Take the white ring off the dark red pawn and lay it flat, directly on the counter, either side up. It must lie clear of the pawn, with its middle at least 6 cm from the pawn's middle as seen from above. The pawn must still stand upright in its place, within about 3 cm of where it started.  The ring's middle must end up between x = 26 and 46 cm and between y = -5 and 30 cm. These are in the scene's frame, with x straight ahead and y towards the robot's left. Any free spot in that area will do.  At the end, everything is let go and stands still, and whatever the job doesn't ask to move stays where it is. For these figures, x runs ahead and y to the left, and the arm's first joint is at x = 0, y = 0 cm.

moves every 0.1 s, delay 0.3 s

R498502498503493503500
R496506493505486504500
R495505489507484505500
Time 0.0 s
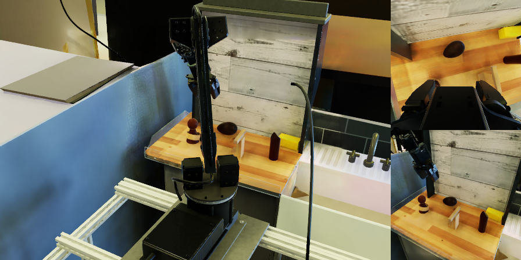C529 R509611498537592512425521563056

R496504488507485506500
R497504488508486505500
R499505488508486505500
R498505488509486505500
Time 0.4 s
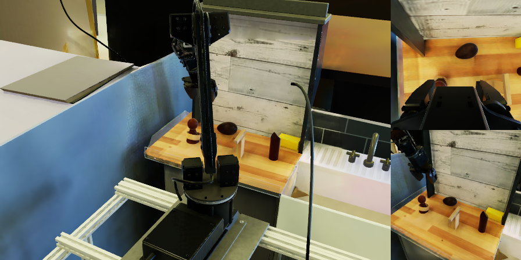C529 R505613497524592531411508545056

R498506488510487504500
R498507487510488503500
R498508488511488502500
R498509489512489501500
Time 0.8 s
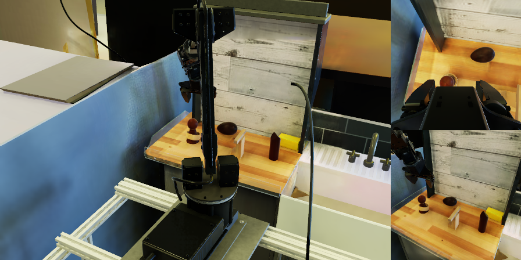C529 R503615495508586550403495525056

R498510488512490500500
R499513489512490497500
R499515491513490495500
R500517495513494493500
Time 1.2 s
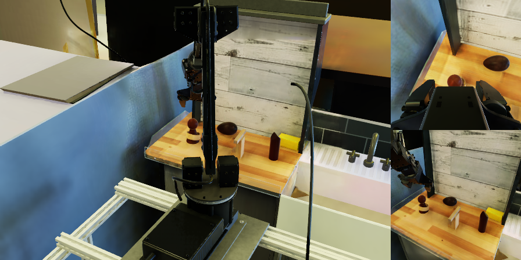C529 R500617492495573568401488506056

R500520496511494490500
R500523498503497495500
R499523499497499498500
R500518501497500499500
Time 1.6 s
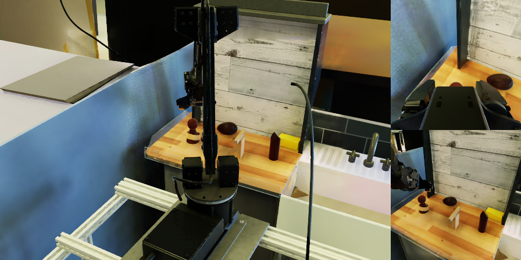C529 R500618493493553584400499493056

R500515500497500499500
R499512501
R499512501
R498512502
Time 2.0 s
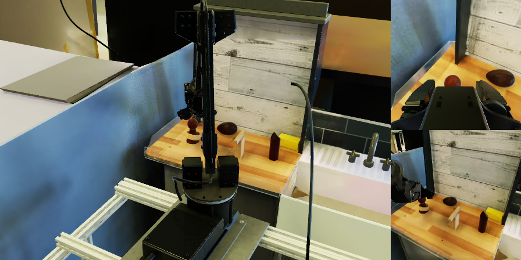C529 R500624493494555583400500493056

R498512501
R499510499
R499507498
R498505498
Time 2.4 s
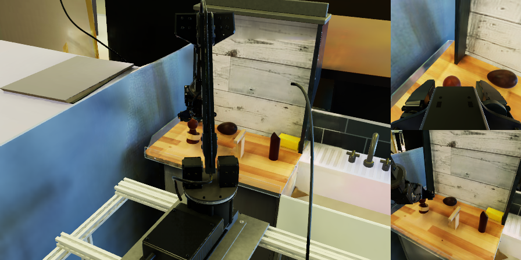C529 R500627494494555583400500493056

R498505497
R498506497
R499506497
R499504497
R499502498
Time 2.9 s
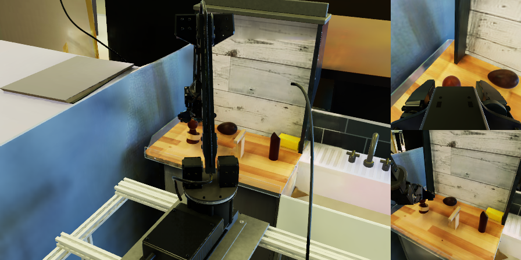C529 R500627494495555583400500493056

R499502499
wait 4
R499510504
R498520507
R498517505
R499515505
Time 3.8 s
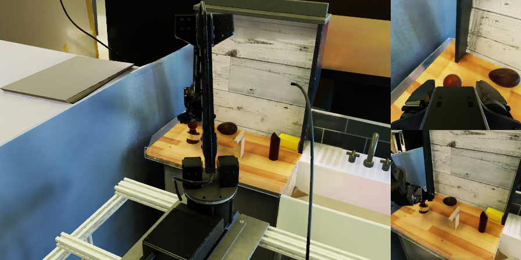C529 R500629494494556583400501493056

R498513508
R498515507
R499510504
R500508504
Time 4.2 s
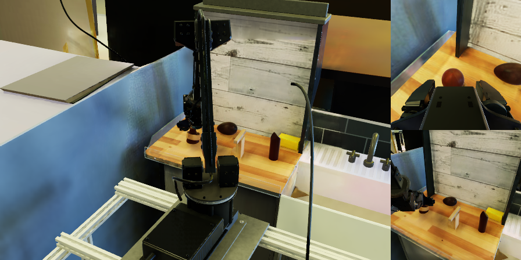C529 R499636497494557582400501493056

R500507505
R499507505
R500506504
R500504504
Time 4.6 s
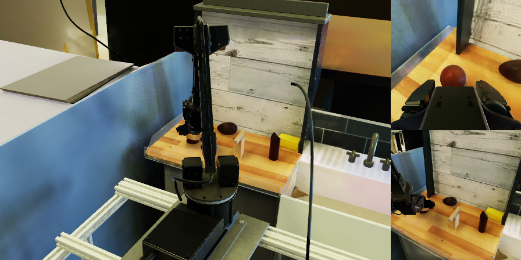C529 R499640498494557582400501493056

R499504504
R500505504
R500502503501500500475
R500501502501500500475
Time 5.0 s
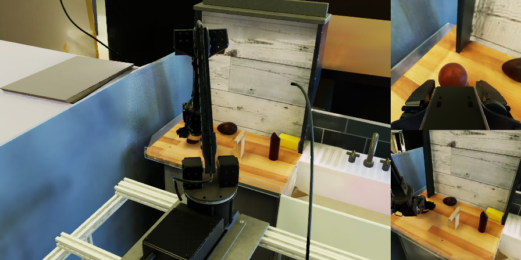C529 R499642500494557582400501493056

R500499502501500500486
R500499502500500500490
R500499502500500500490
R500498502501500500490
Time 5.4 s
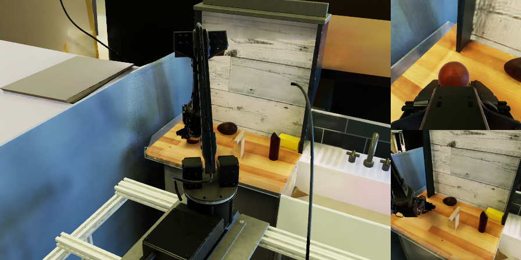C529 R499643500494557582400501493042

hold
hold
hold
hold
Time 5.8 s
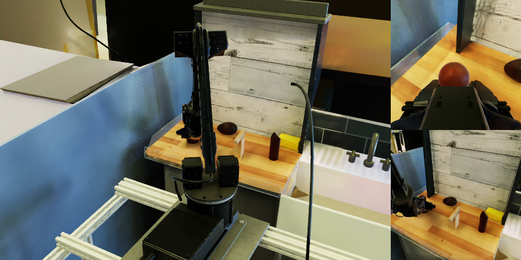C529 R499643500494557582400501493042

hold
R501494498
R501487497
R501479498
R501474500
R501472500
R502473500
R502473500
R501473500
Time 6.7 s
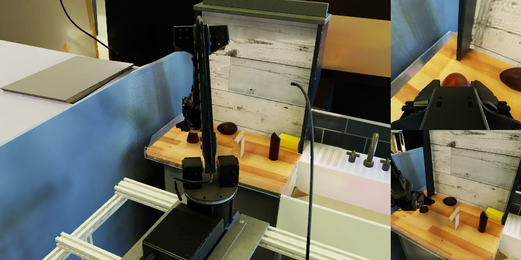C529 R499635501494556582400501493042

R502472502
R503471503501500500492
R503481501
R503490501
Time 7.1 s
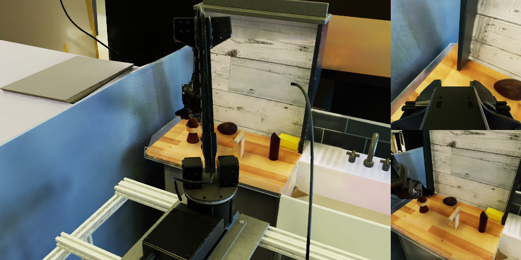C529 R498626501494556582400500492033

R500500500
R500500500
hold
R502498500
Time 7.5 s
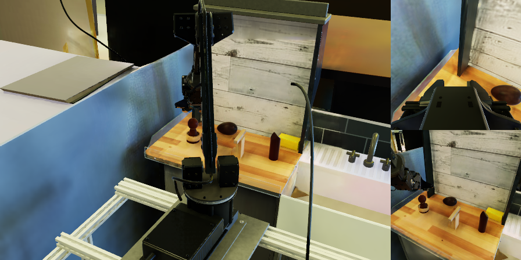C529 R498622501494556583400500492032

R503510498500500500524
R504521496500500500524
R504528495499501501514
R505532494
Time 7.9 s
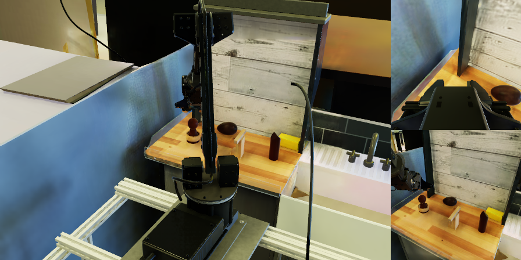C529 R498622501494555583400501492041

R504521495
R504518496
R504518498
R504518498
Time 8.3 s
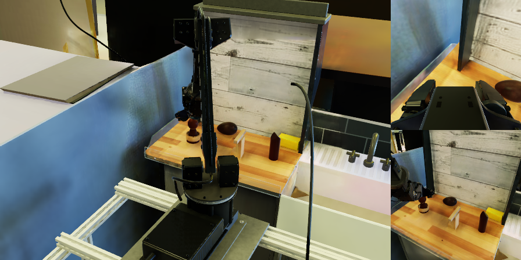C529 R498631500493556583400502491055

R504513498
R504510499
R504509501
R504509502
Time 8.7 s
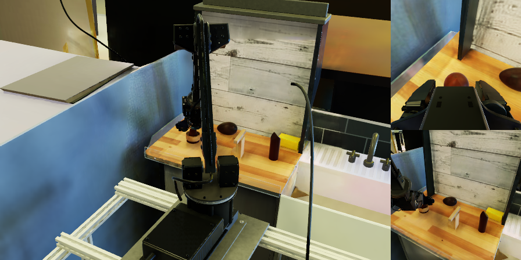C529 R498638499493557582400502491055

R503508501
R504505501
R504505502
R504506503
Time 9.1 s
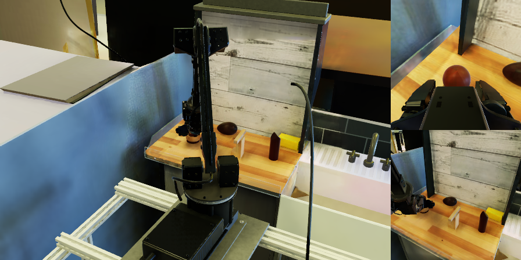C529 R498641499493557582400502490055

R503504502
R504503500500501500476
R504500500501501500476
R503500500501501501486
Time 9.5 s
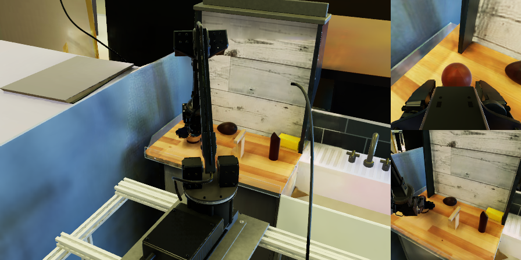C529 R498643500493557582400502490055

R503500501500502501491
R504500500500501501491
R503500500500501500491
R503500501
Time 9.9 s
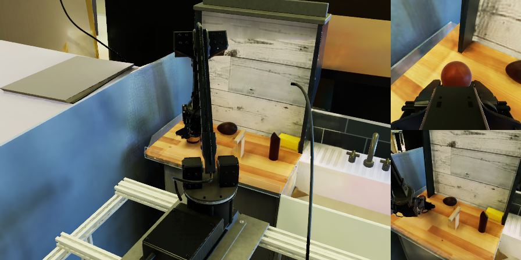C529 R498643500493557582400502491041

hold
hold
hold
R500493498
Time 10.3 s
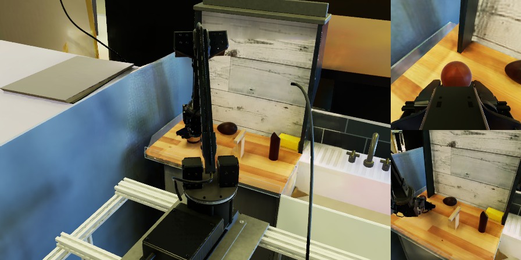C529 R499643500493557582400502491041

R500486497
R500483497
R501475501
R500482501
R500490500
R500496499
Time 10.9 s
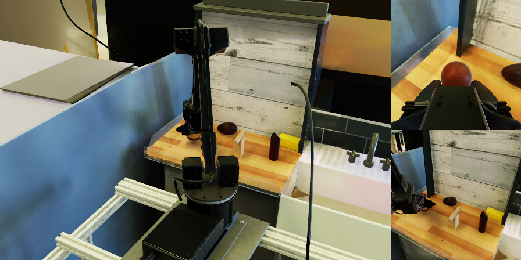C529 R499638500494557582400502491041

R500498499
R500496500
R500497500
R500498500
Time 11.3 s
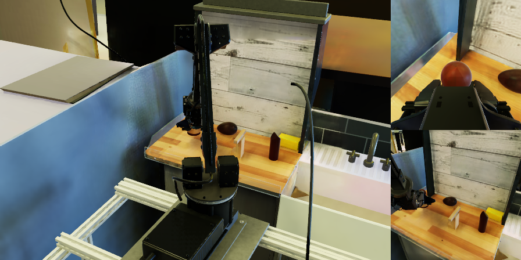C529 R499636500494556582400502491041

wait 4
R499507501
R500514501
R500516501
R499516500
R500514501499499500490
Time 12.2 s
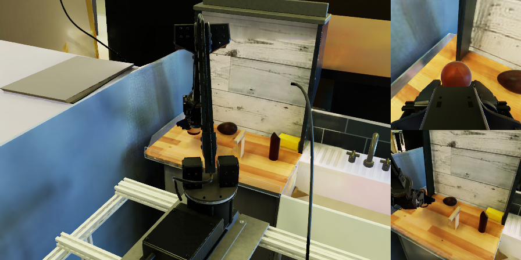C529 R499637500494556582400502492041

R500512501
R499508501
R499508498496500500490
R499507497494500500490
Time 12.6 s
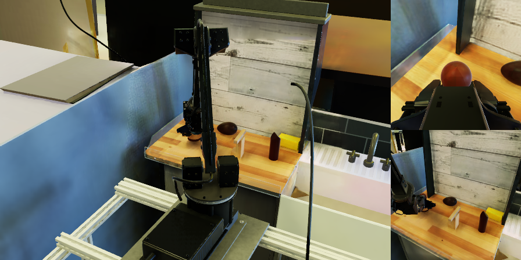C529 R499642500494558581400502492041

R500507497494499499490
R500505497491499499490
R500507496488500499490
R499506497489500499490
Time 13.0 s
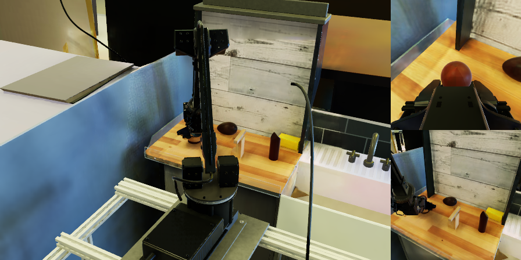C529 R499643499494561579400501492041

R499505498489499499490
R499504499493499500490
R500505498
R500505497
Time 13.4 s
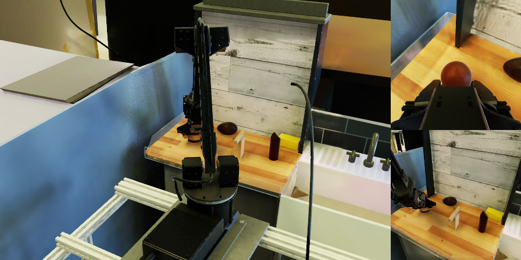C529 R499643500495571570400501492041

R499505498
R499505498
R500505498
R499505498
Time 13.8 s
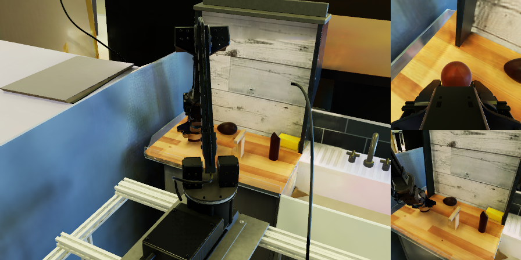C529 R499643500495572569400501491041

R500504498
R500503498
R500503499
R500502499
hold
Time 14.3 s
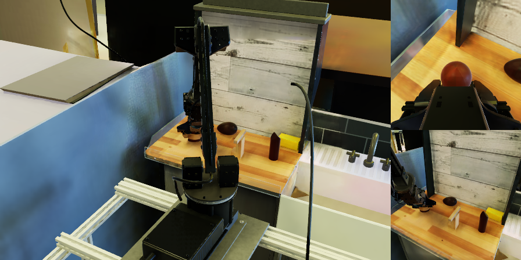C529 R499643500495572569400501491041

R500502499
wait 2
R500502497501500500490
R501503496
R500504495502500500490
R500505494503500500490
R500505494
R500504495
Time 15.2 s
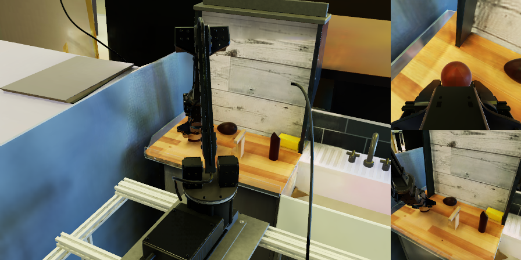C529 R499643500495570571400501491041

R500503496
R500504496
R500504496
R500503496
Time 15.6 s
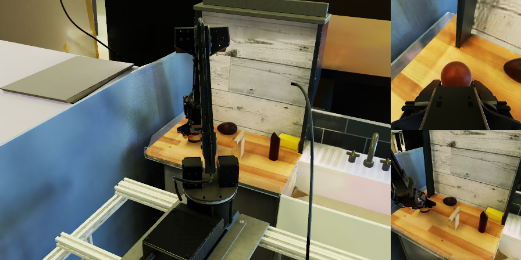C529 R499643500494568573400501491041

R501503496
R500503497
R500502498
R500502497
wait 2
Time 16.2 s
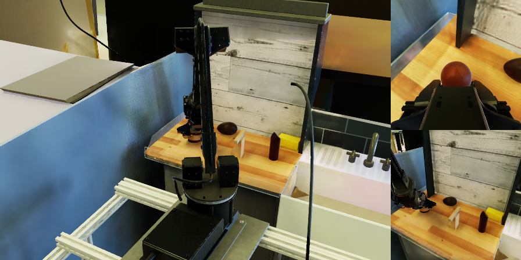C529 R499643500494568573400501491041

R500502498
R500504496498501500490
R500504496
R501505495497500500490
R500504496
R500504496
R500504496
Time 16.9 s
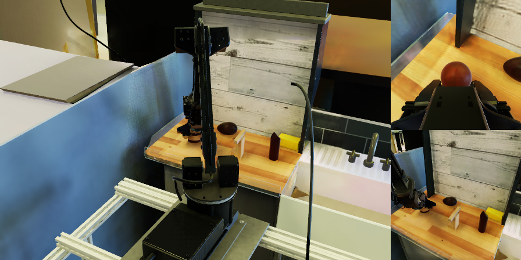C529 R499643500495568573400501492041

R501504496
R501504496
R500504496
R500503497
R500503497
R501502498
R500502498
R500502498
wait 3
R500501499506500500490
R500502500512500501490
R502502501513500497490
R504500502512499492490
R503499505512499494490
R504499509513500498490
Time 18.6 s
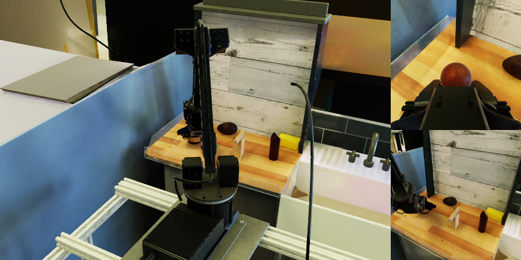C529 R499643499495560580400502492041

R502498512511500504490
R498498512508500508490
R498496511503501510490
R496495509499501510490
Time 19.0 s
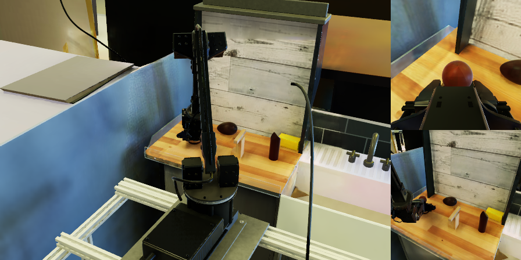C529 R499643499495549587401507491041

R497494506494501506490
R498493504491500502490
R499492504493500497490
R501492503496500492490
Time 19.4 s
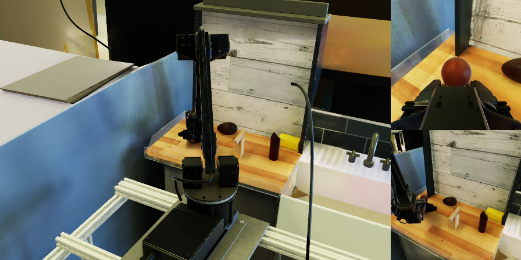C529 R500643500491551585400496492041

R501492505502499490490
R501491508508499491490
R501491510512499495490
R501490512515500499490
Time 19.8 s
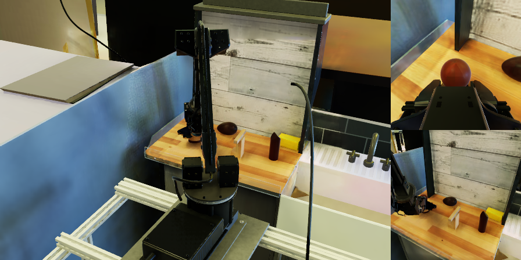C529 R500643500495560580400503492041

R499490513513500505490
R497490513511500509490
R498489512506500510490
R496489511501500510490
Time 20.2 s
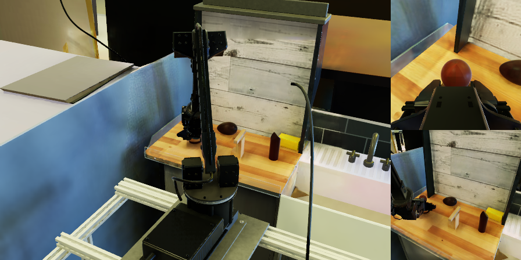C529 R500643499497552585400506492041

R497488510497500506490
R498488508494500502490
R499487507496500496490
R499486507499500492490
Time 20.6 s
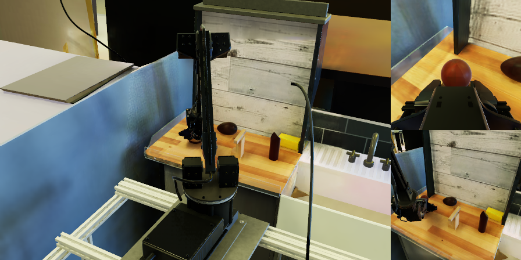C529 R500643500491554584400495492041

R499486509505499491490
R499486511510498491490
R500486512514499495490
R499485514517500500490
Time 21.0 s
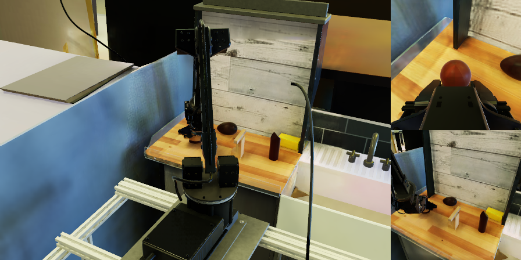C529 R500643499496562578400503493041

R498482513510500505490
R496479512503500508490
R497480512503500505490
R498480514507500502490
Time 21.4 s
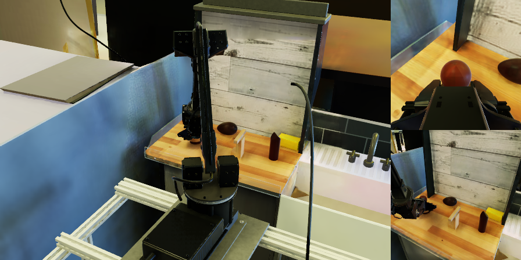C529 R500643499497556583400506492041

R498480515508500501490
R498481514508500501490
R498480515508500501490
R498481514508500501490
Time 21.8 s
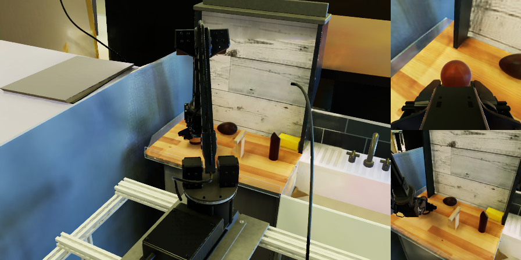C529 R500643498495559580400502493041

R498484512507500501490
R499488509505500500490
R499491506504500500490
R500493504
R500496503
R499498502
R500498502
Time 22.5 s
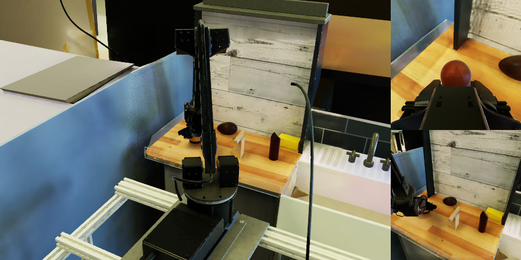C529 R500642498495559581400502493041

hold
R499494501
R498489501
R498491501
R499497499
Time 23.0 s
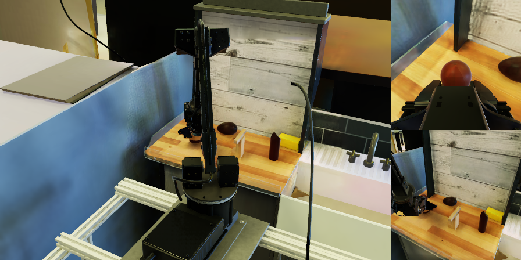C529 R500641499495558582400502493041

hold
R499502499
R499502499
R499502498
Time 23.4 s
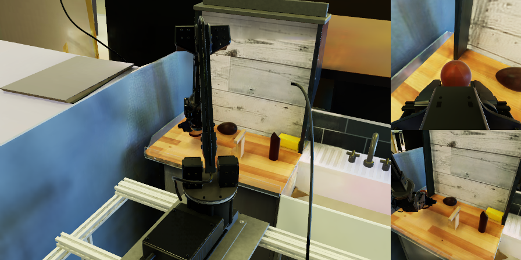C529 R500637500495555583400502493041

R499501499
hold
R499508501505500504490
R499515501511500507490
R499520497509499507490
R500525493504499507490
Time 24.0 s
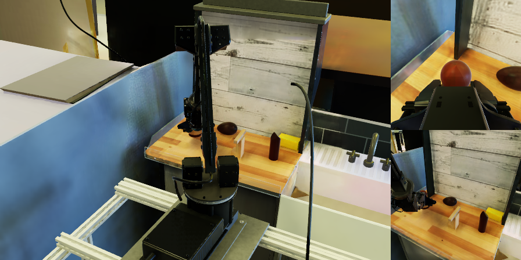C529 R500636501494552585400500493041

R498521491500500504490
R498519490496500501490
R499512493496500501490
R499514492495500500490
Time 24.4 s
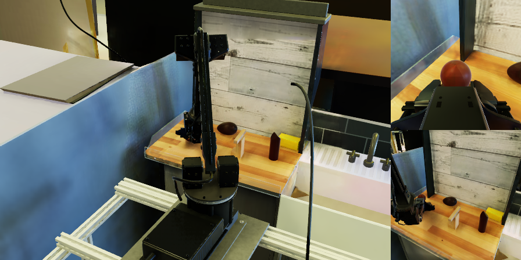C529 R497642500488542590401492491041

R497515491494500500490
R497516490494500500490
R497517490494500500490
R496518489493500500490
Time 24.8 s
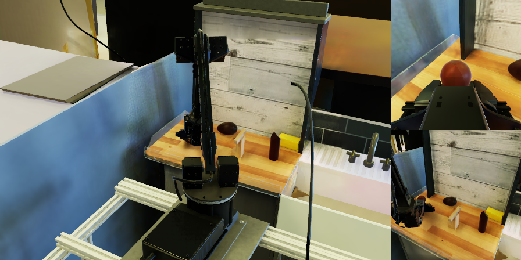C529 R497642500488541590401492491041

R494520488492499500490
R493521487491499499490
R493521487491499499490
R493520487492498500490
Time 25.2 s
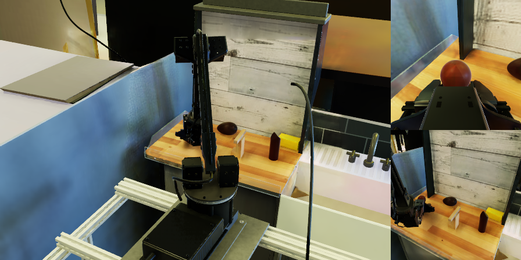C529 R497642500490541590401491493041

R495519487492498500490
R495520487492498499490
R494519487492498499490
R494519487492498500490
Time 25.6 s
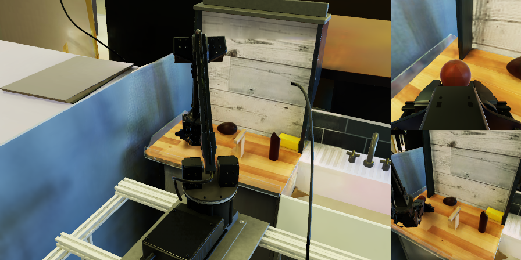C529 R497642500491542590401491494041

R495517489493498500490
R496516489493498499490
R496516489493498499490
R496517489493498499490
R496516489494498500490
R496516489494498500490
R496516489493498499490
R496516489493498500490
R495516489494498500490
R495517489493498499490
R496517489493498499490
R496516489494498500490
R502515490488498496490
R508514491483498493490
R511513491483498491490
R513513490486499491490
R515512490488501492490
R513513490490502494490
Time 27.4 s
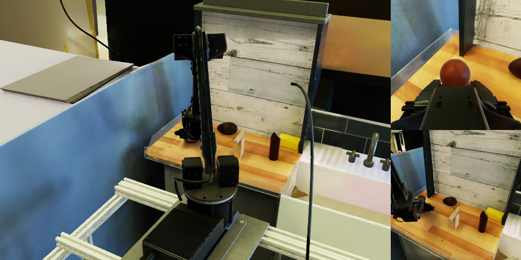C529 R497643500491553584400497491041

R514513490492502495490
R517514490493502494490
R518513491493502494490
R519513492493502494490
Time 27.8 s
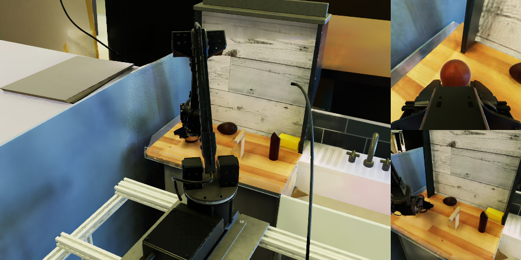C529 R497643500494558581401504490041

R518514492494503496490
R516514490494503498490
R516513491494503498490
R515514490494503498490
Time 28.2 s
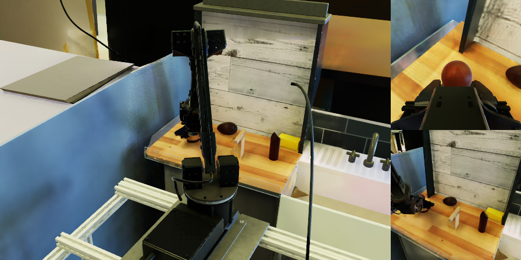C529 R498643501497560580401510489041

R516514490494503499490
R516514491494503499490
R515514491494503498490
R513511492495503499490
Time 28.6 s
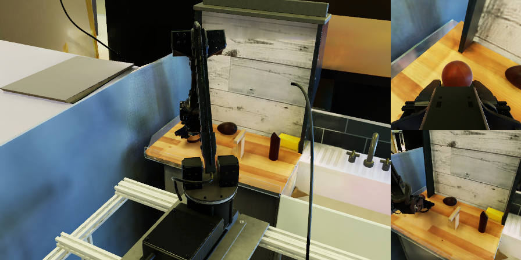C529 R498643501497560580401510488041

R513511492495503499490
R513511492495502499490
R513512492495503499490
R513511492495503499490
R513512491495503499490
R513512492495503499490
R513512492495503499490
R513512491495503499490
R513512491495503499490
R507504497498503502490
R501496502501503506490
R500493505502503508490
R498490508504502507490
R499491506504501504514
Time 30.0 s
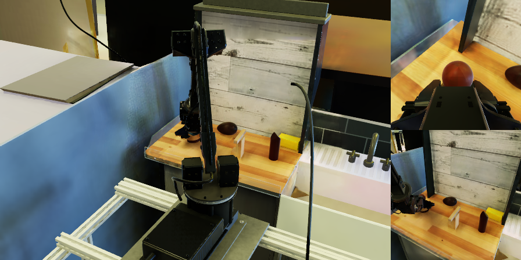C529 R498643501497560580401508490041

R501494504503500502507
R501494504503500501500
R501493505503501501500
R501493505503501501500
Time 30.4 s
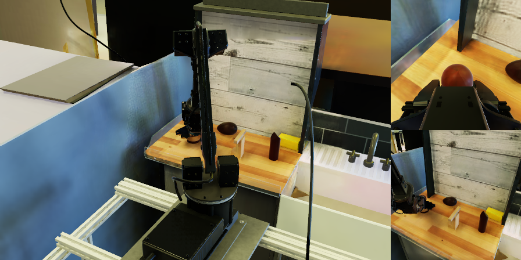C529 R498643500494561579400502491049

R501493505503500501500
R500494505503500501500
R501494503498500500500
R501495501494500499500
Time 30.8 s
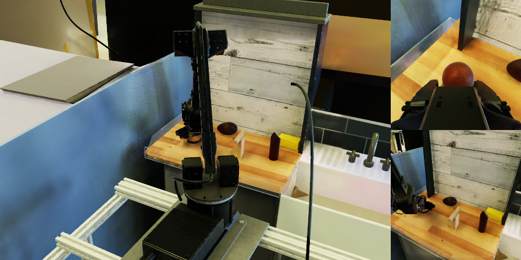C529 R498644500494561579400502491048

R500496501496500500500
R499495502
R500496503
R500496502
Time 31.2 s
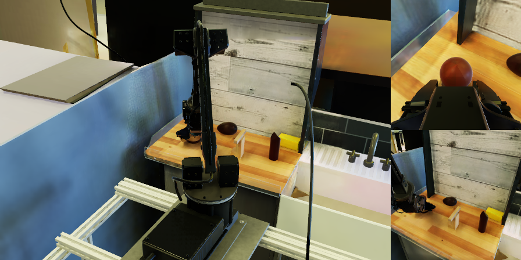C529 R499645499494567574400501491048

R499496502
R499496503
R499497503
R500497502
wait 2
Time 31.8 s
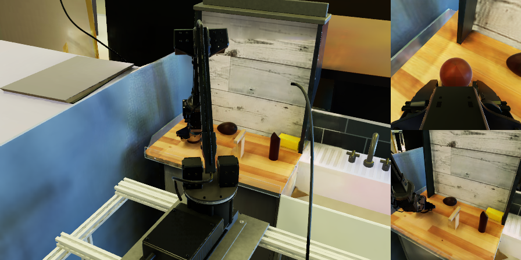C529 R499644499494567574400501491048

hold
hold
hold
hold
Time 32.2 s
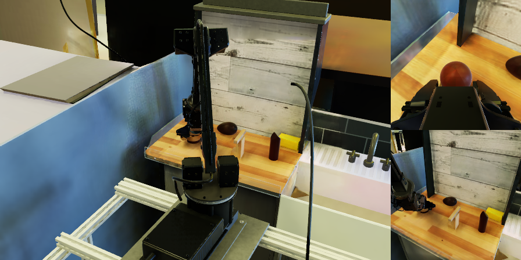C529 R499644499494567574400501491048

R500500500500500500484
R500501500500500500484
R500500500500500500490
R500500500500500500491
R500500500500500500491
R504504498499500494490
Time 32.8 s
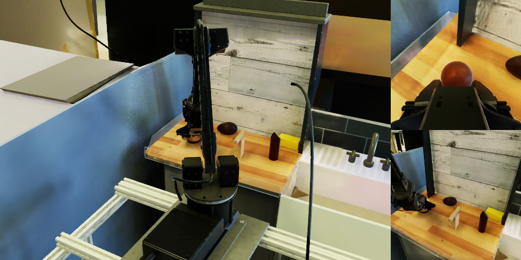C529 R499644499494567574400501491041

R507508496497499490490
R504507495497499493490
R502508494496500497490
R503510494495500499490
R503510493495499499490
R503509493496499499490
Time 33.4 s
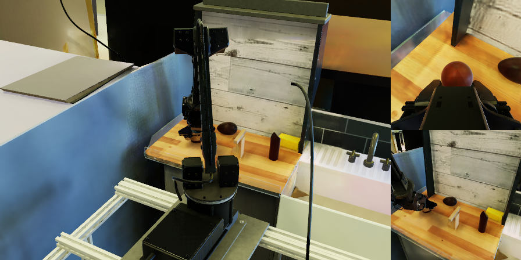C529 R501643500500567574401509492041

R505510493496500499490
R507511494495500499490
R507513493494500500490
R507512493495501500490
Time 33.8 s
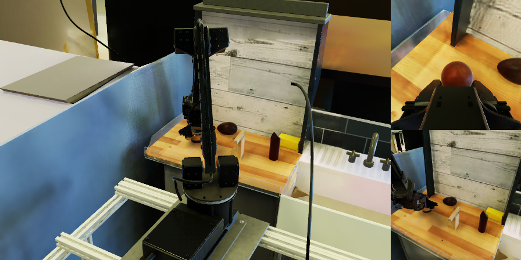C529 R501643500500568574401509492041

R507511492496502500490
R506511493496501499490
R505512493496501499490
R505511493496502500490
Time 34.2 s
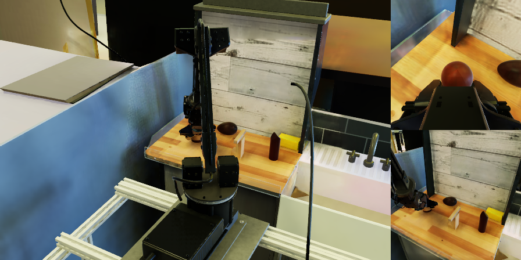C529 R502643500499568573401510489041

R505511493496501500490
R504510494496501500490
R504508494497501500490
R503507495
R502506496
R502505497
R502504497
R501503497
R501503498
R501503498
R501503498
R501502498
R501503498
R502503498
R501503498
R501503498
R501503498
R497499500500501504490
R492495502502501508490
R490493503503500508490
R487490505505500507490
R486488506506499503490
R485485507507497498490
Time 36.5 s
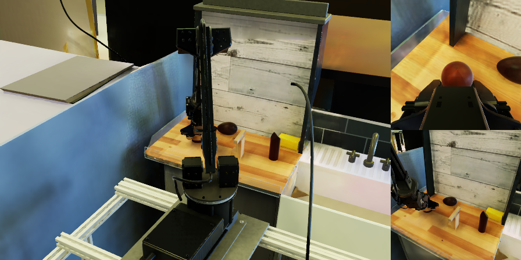C529 R502644500496568573400502492041

R486487506506497498516
R487488506505497500516
R487489505505497500512
R487486508506497500500
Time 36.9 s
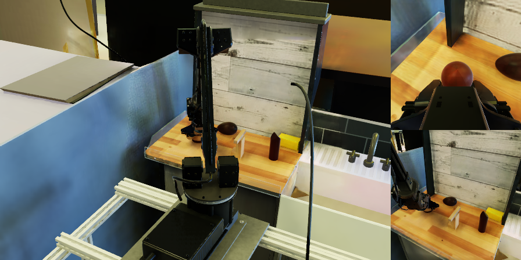C529 R502644500497567574400501495044

R487486507505497500500
R487485507505497500500
R489488506505497500500
R492491505503498500500
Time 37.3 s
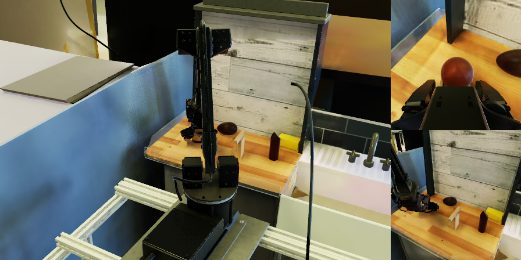C529 R502645499497568574400501495055

R497494504
R499495503
R499495503
R500497502
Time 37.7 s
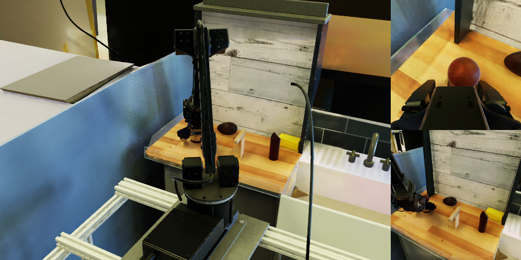C529 R499644499495567574400501493055

hold
hold
hold
R506497502505496497500
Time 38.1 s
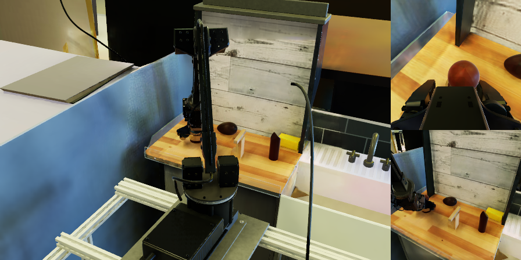C529 R499644499495567574400501493055

R510497503509492493500
R510499501506495495500
R509501499506496494500
R505499500509492492500
R502500500510491491500
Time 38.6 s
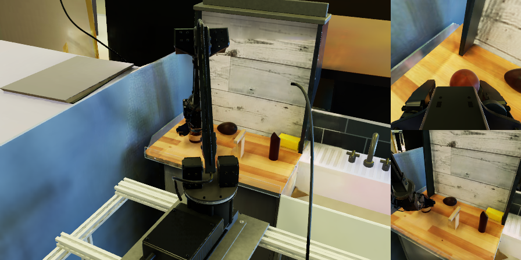C529 R499641501493559580401507486055

R503502499510491491500
R503504498509491491500
R505504498508492491500
R505502499509492491500
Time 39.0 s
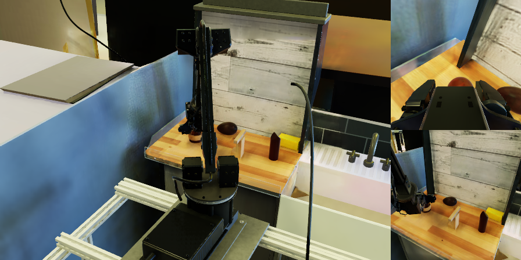C529 R499637503488545589406523476055

R504503498509491491500
R503504498509491492500
R504505498509492491500
R504504498509492491500
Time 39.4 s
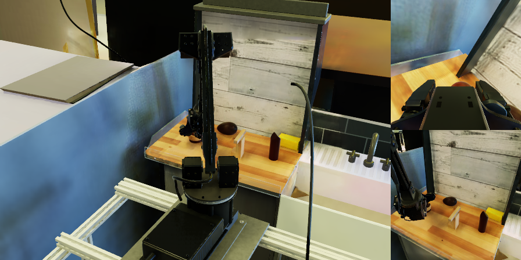C529 R498635503481532593414541468055

R503504498509491492500
R505505498505496496500
R507506499
R505504499
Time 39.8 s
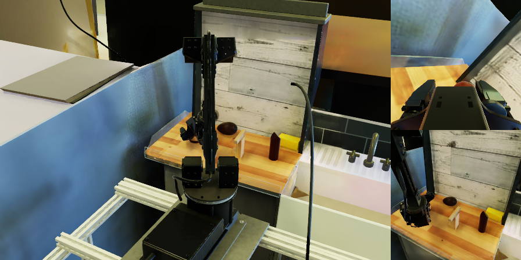C529 R497635502471522593426557464055

R504504500
R504504499
R504504499
R503502500
R502502500
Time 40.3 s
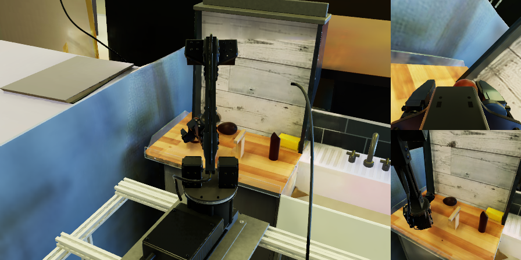C529 R498636502471521594426558465055

hold
hold
hold
hold
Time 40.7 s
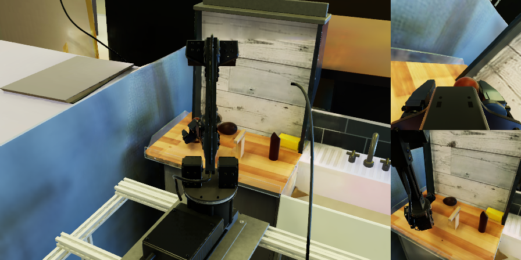C529 R499637502472521594426557465055

R500501499
R500502498
R500503498500500500496
R500503497
R500504498499500500492
R500505498499500500494
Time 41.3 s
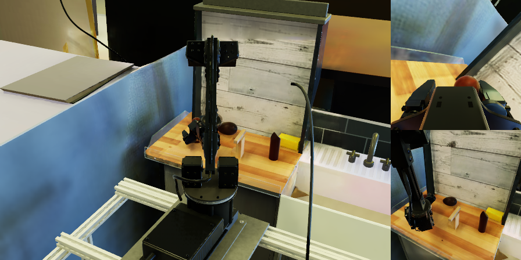C529 R499637501472520594426558465055

R500505497498500499492
R500505497498500499494
R500506497498500500492
R500505497498500500493
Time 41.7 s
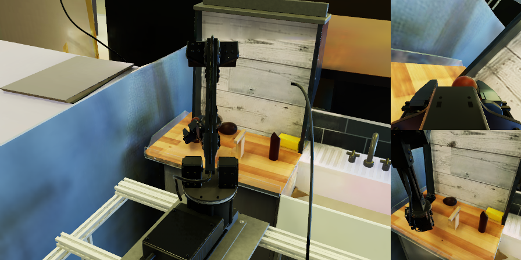C529 R499636502471518594426558467048

R500506497498500500495
R501506497
R500506497
R500506497
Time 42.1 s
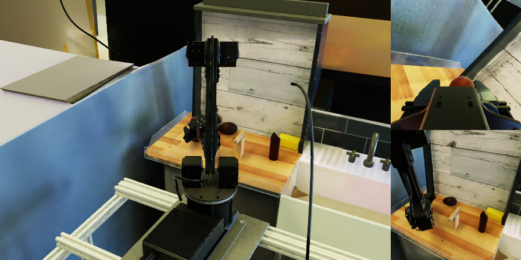C529 R499635502471516594426559467042

R501506497
R500505498
R500504498
R500503499
R501503499
R500502499
hold
R499502499
hold
R500498502
R500495504
R500493504
R500493503
R500493503500500500506
R500494502500500500506
R500494502501500500510
R499491503503500501507
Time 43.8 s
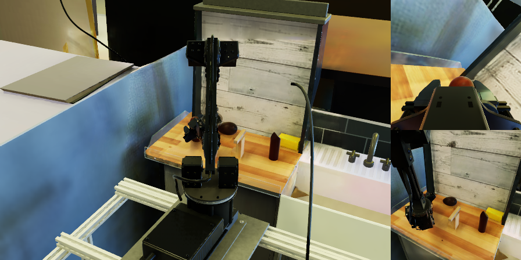C529 R499636502471518594426559466043

R499493503498504504507
R501496503493508508500
R501497502490510510500
R499495502491509510500
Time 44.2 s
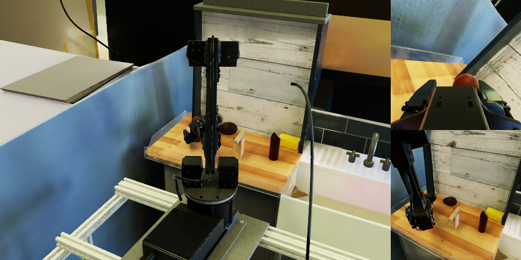C529 R500638502473523594426558465054

R496492503493509510500
R496492502493509509500
R496493502492509509500
R496493503492509510500
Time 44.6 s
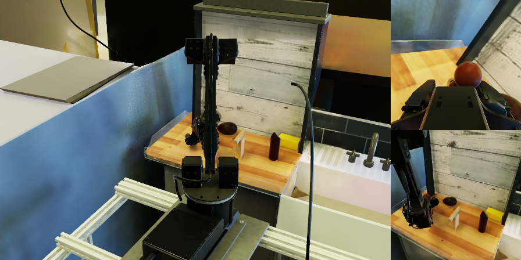C529 R502641501484538591414540468055

R496492503493509510500
R497493503493510510500
R496494505495510510500
R495495507497509510500
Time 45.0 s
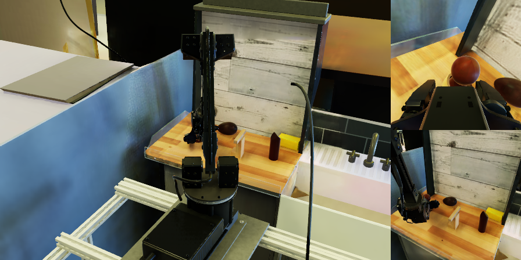C529 R503643500490551585406523475055

R495497506497509510500
R494497506497509511500
R494495506499504507500
R495493506
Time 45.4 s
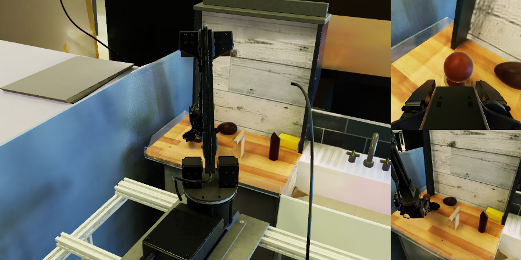C529 R503644500495559581401508488055

R496492505503500501500
R496492505503500501500
R495492505
R495493504
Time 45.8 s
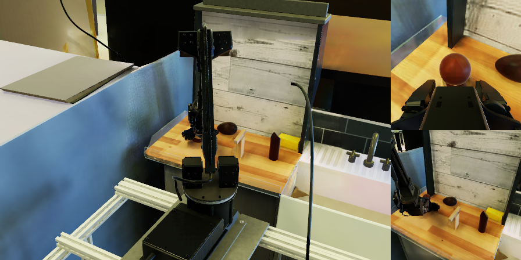C529 R502644500495561579400502492055

R496494504
R498496503
R500498502
R499498501
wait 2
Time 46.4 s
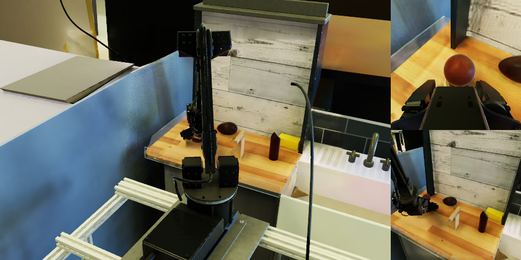C529 R502644500494560579400502491055

R500498502501501507500
R499496504501501514500
R502497504501500508476
R505498503501501501476
R506500501501501500486
R504500500500500500491
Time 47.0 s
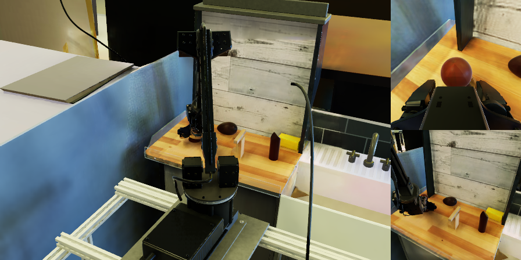C529 R499643501486559579401489491046

R504500500500500499491
R506500500500501499491
R504500500
R503500500
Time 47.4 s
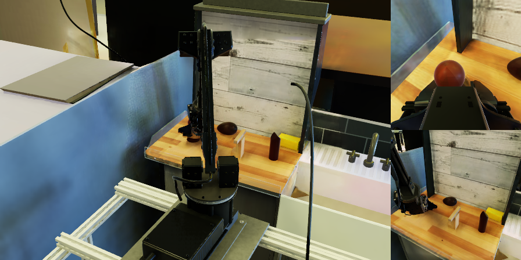C529 R499643501486559580401489491041

hold
hold
hold
hold
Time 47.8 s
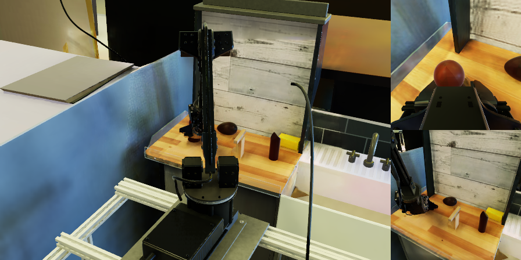C529 R500643501487559580401489492041

R500500500502500492490
R501499500503500485490
R496494500502499492490
R491491499
R491485500
R493482500
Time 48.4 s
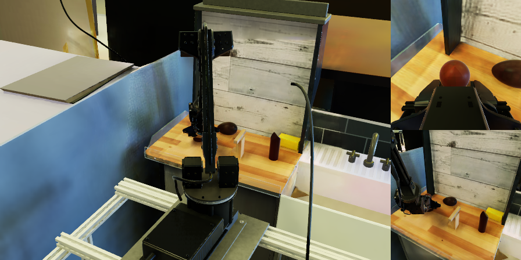C529 R503642502496558582400501494041

R493489499
R494495499
R494499498
R494500498
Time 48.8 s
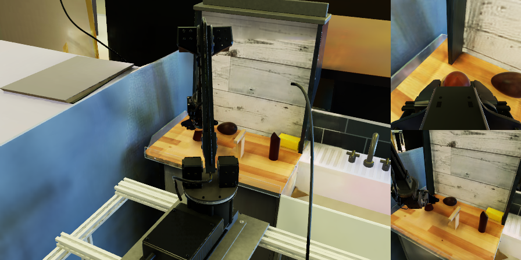C529 R502636503496555583400502494041

R495500499
R494501498
R495500499
R498500499
hold
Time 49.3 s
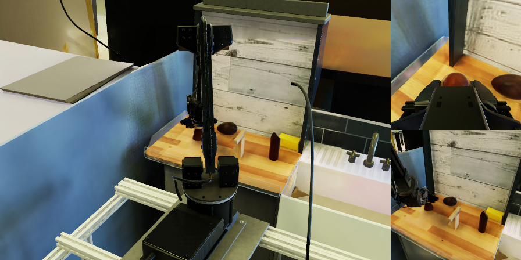C529 R501636503495555583400502493041

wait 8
R502496499
R504492497
R503487497
R505483499
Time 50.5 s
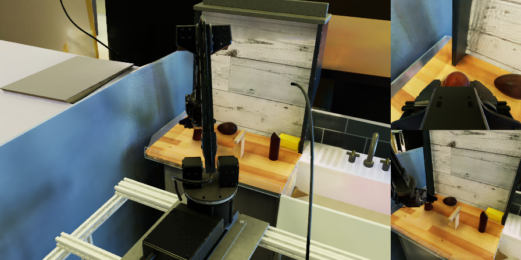C529 R501636503495556583400501493041

R504479500
R503477501
R503475501
R504474501
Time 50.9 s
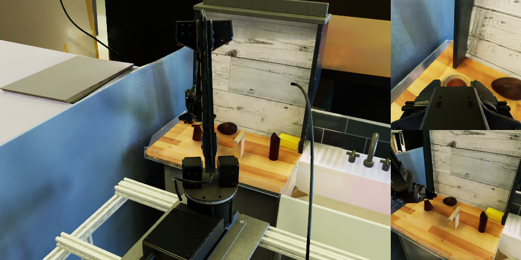C529 R501630501494556582400502491041

R503483501
R504493501
R504500500
R504501500
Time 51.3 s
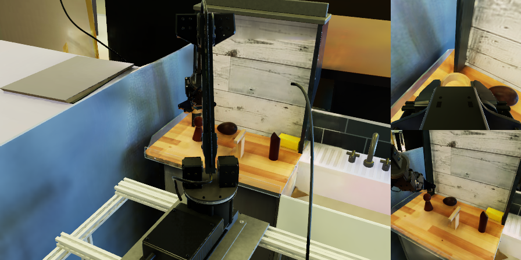C529 R500621502494555583400502491041

R504501500
R504501500
R503500500
R502500500
hold
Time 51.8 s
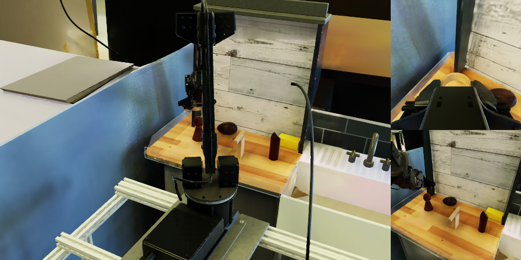C529 R500621502494555583400502491041

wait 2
R487500493500502501490
R474500485500505501490
R475500488
R467506489501498499490
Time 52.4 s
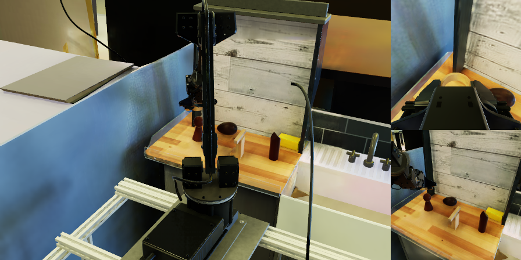C529 R502621501497556583400500497041

R468513487501501499490
R469518485499501499490
R476526490
R485533494499497498490
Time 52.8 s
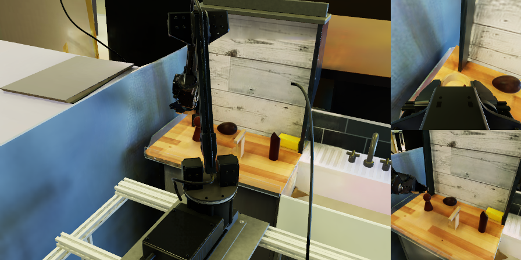C529 R494622496502555584400499504041

R492533495498498498490
R493528496
R493517497
R494515498
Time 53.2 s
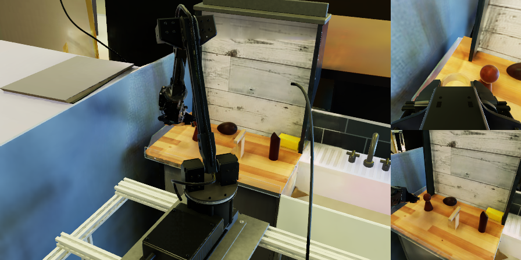C529 R489632493503556583400501503041

R495513500
R496513499
R495511499
R495510500
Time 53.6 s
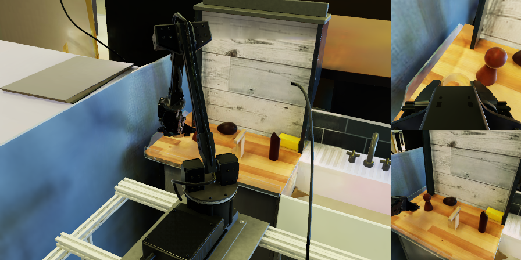C529 R488638492503557582400501503041

R495508500
R495507501
R496509500
R496508499
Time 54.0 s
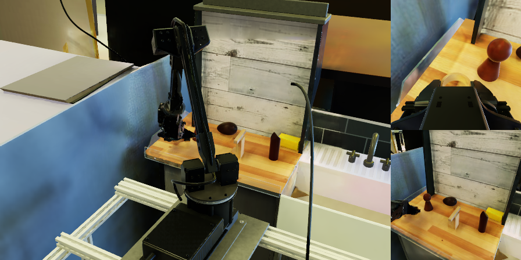C529 R488641492503558582400502503041

R496505500
R495502501
R496502501
R496502500
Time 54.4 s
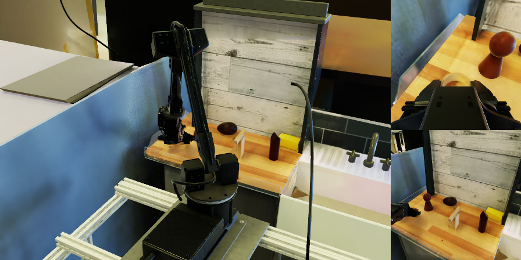C529 R488643492503558582400502503041

R495502500
R496502499
R497500500
hold
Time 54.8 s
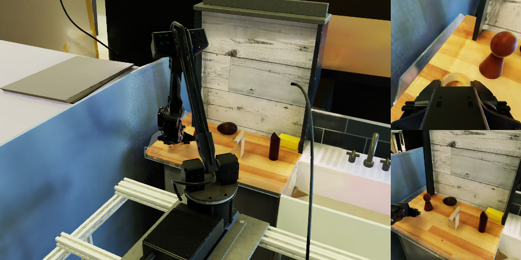C529 R488643492503557582400502502041

hold
hold
R501501500500500500516
R500500500500500500516
R500500500500500500511
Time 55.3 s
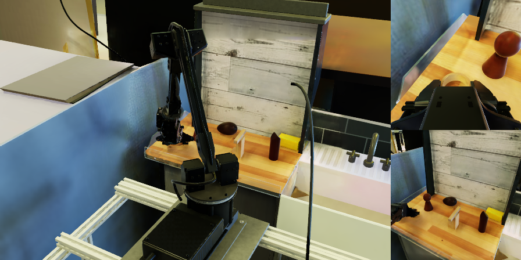C529 R487644492502557582400502501041

hold
hold
hold
hold
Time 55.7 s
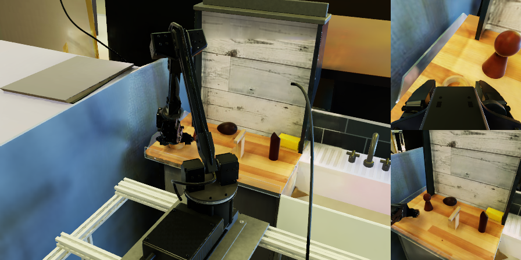C529 R487644492502557582400502501055

R501489500
R501478500
R503464498501497500500
R504450498502494500500
R510443496501491500500
R517440495502490500500
R525445493503493500500
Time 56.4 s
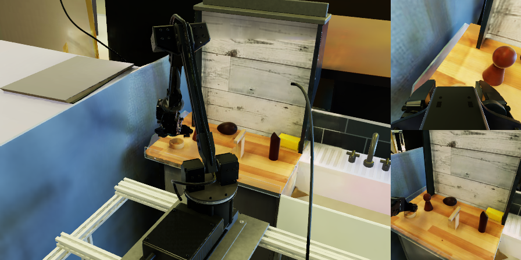C529 R485633491497557582400500496055

R527451491502495501500
R521472494
R515487499502502499500
R508498499
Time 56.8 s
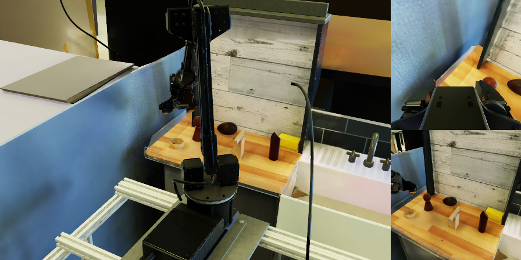C529 R489613488482557580403500477055

R505500498
R505499498
R504499498
R503499499
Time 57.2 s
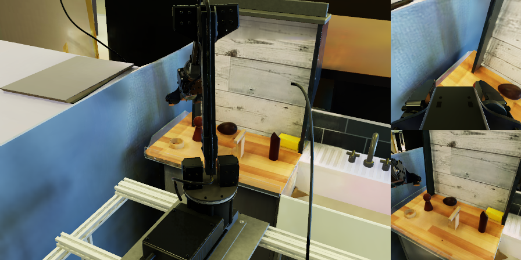C529 R492610488482555581402501478055

R502499500
hold
hold
hold
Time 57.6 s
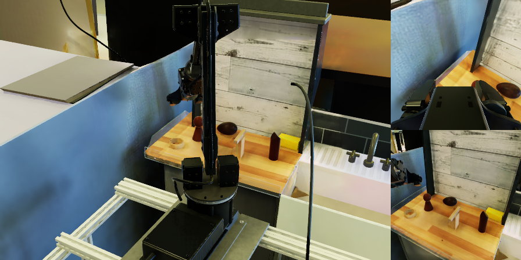C529 R493610488483556581402501479055

hold
hold
hold
hold
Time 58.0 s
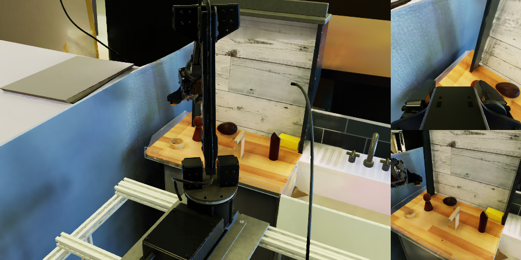C529 R493610488483556581402501479055

hold
hold
hold
hold
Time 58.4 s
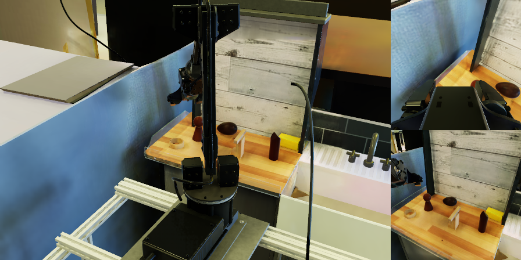C529 R493610488483556581402501479055

hold
hold
hold
hold
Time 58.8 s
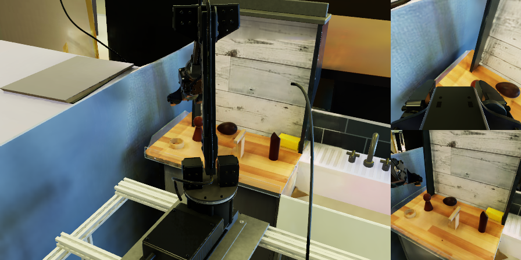C529 R493610488483556581402501479055

done
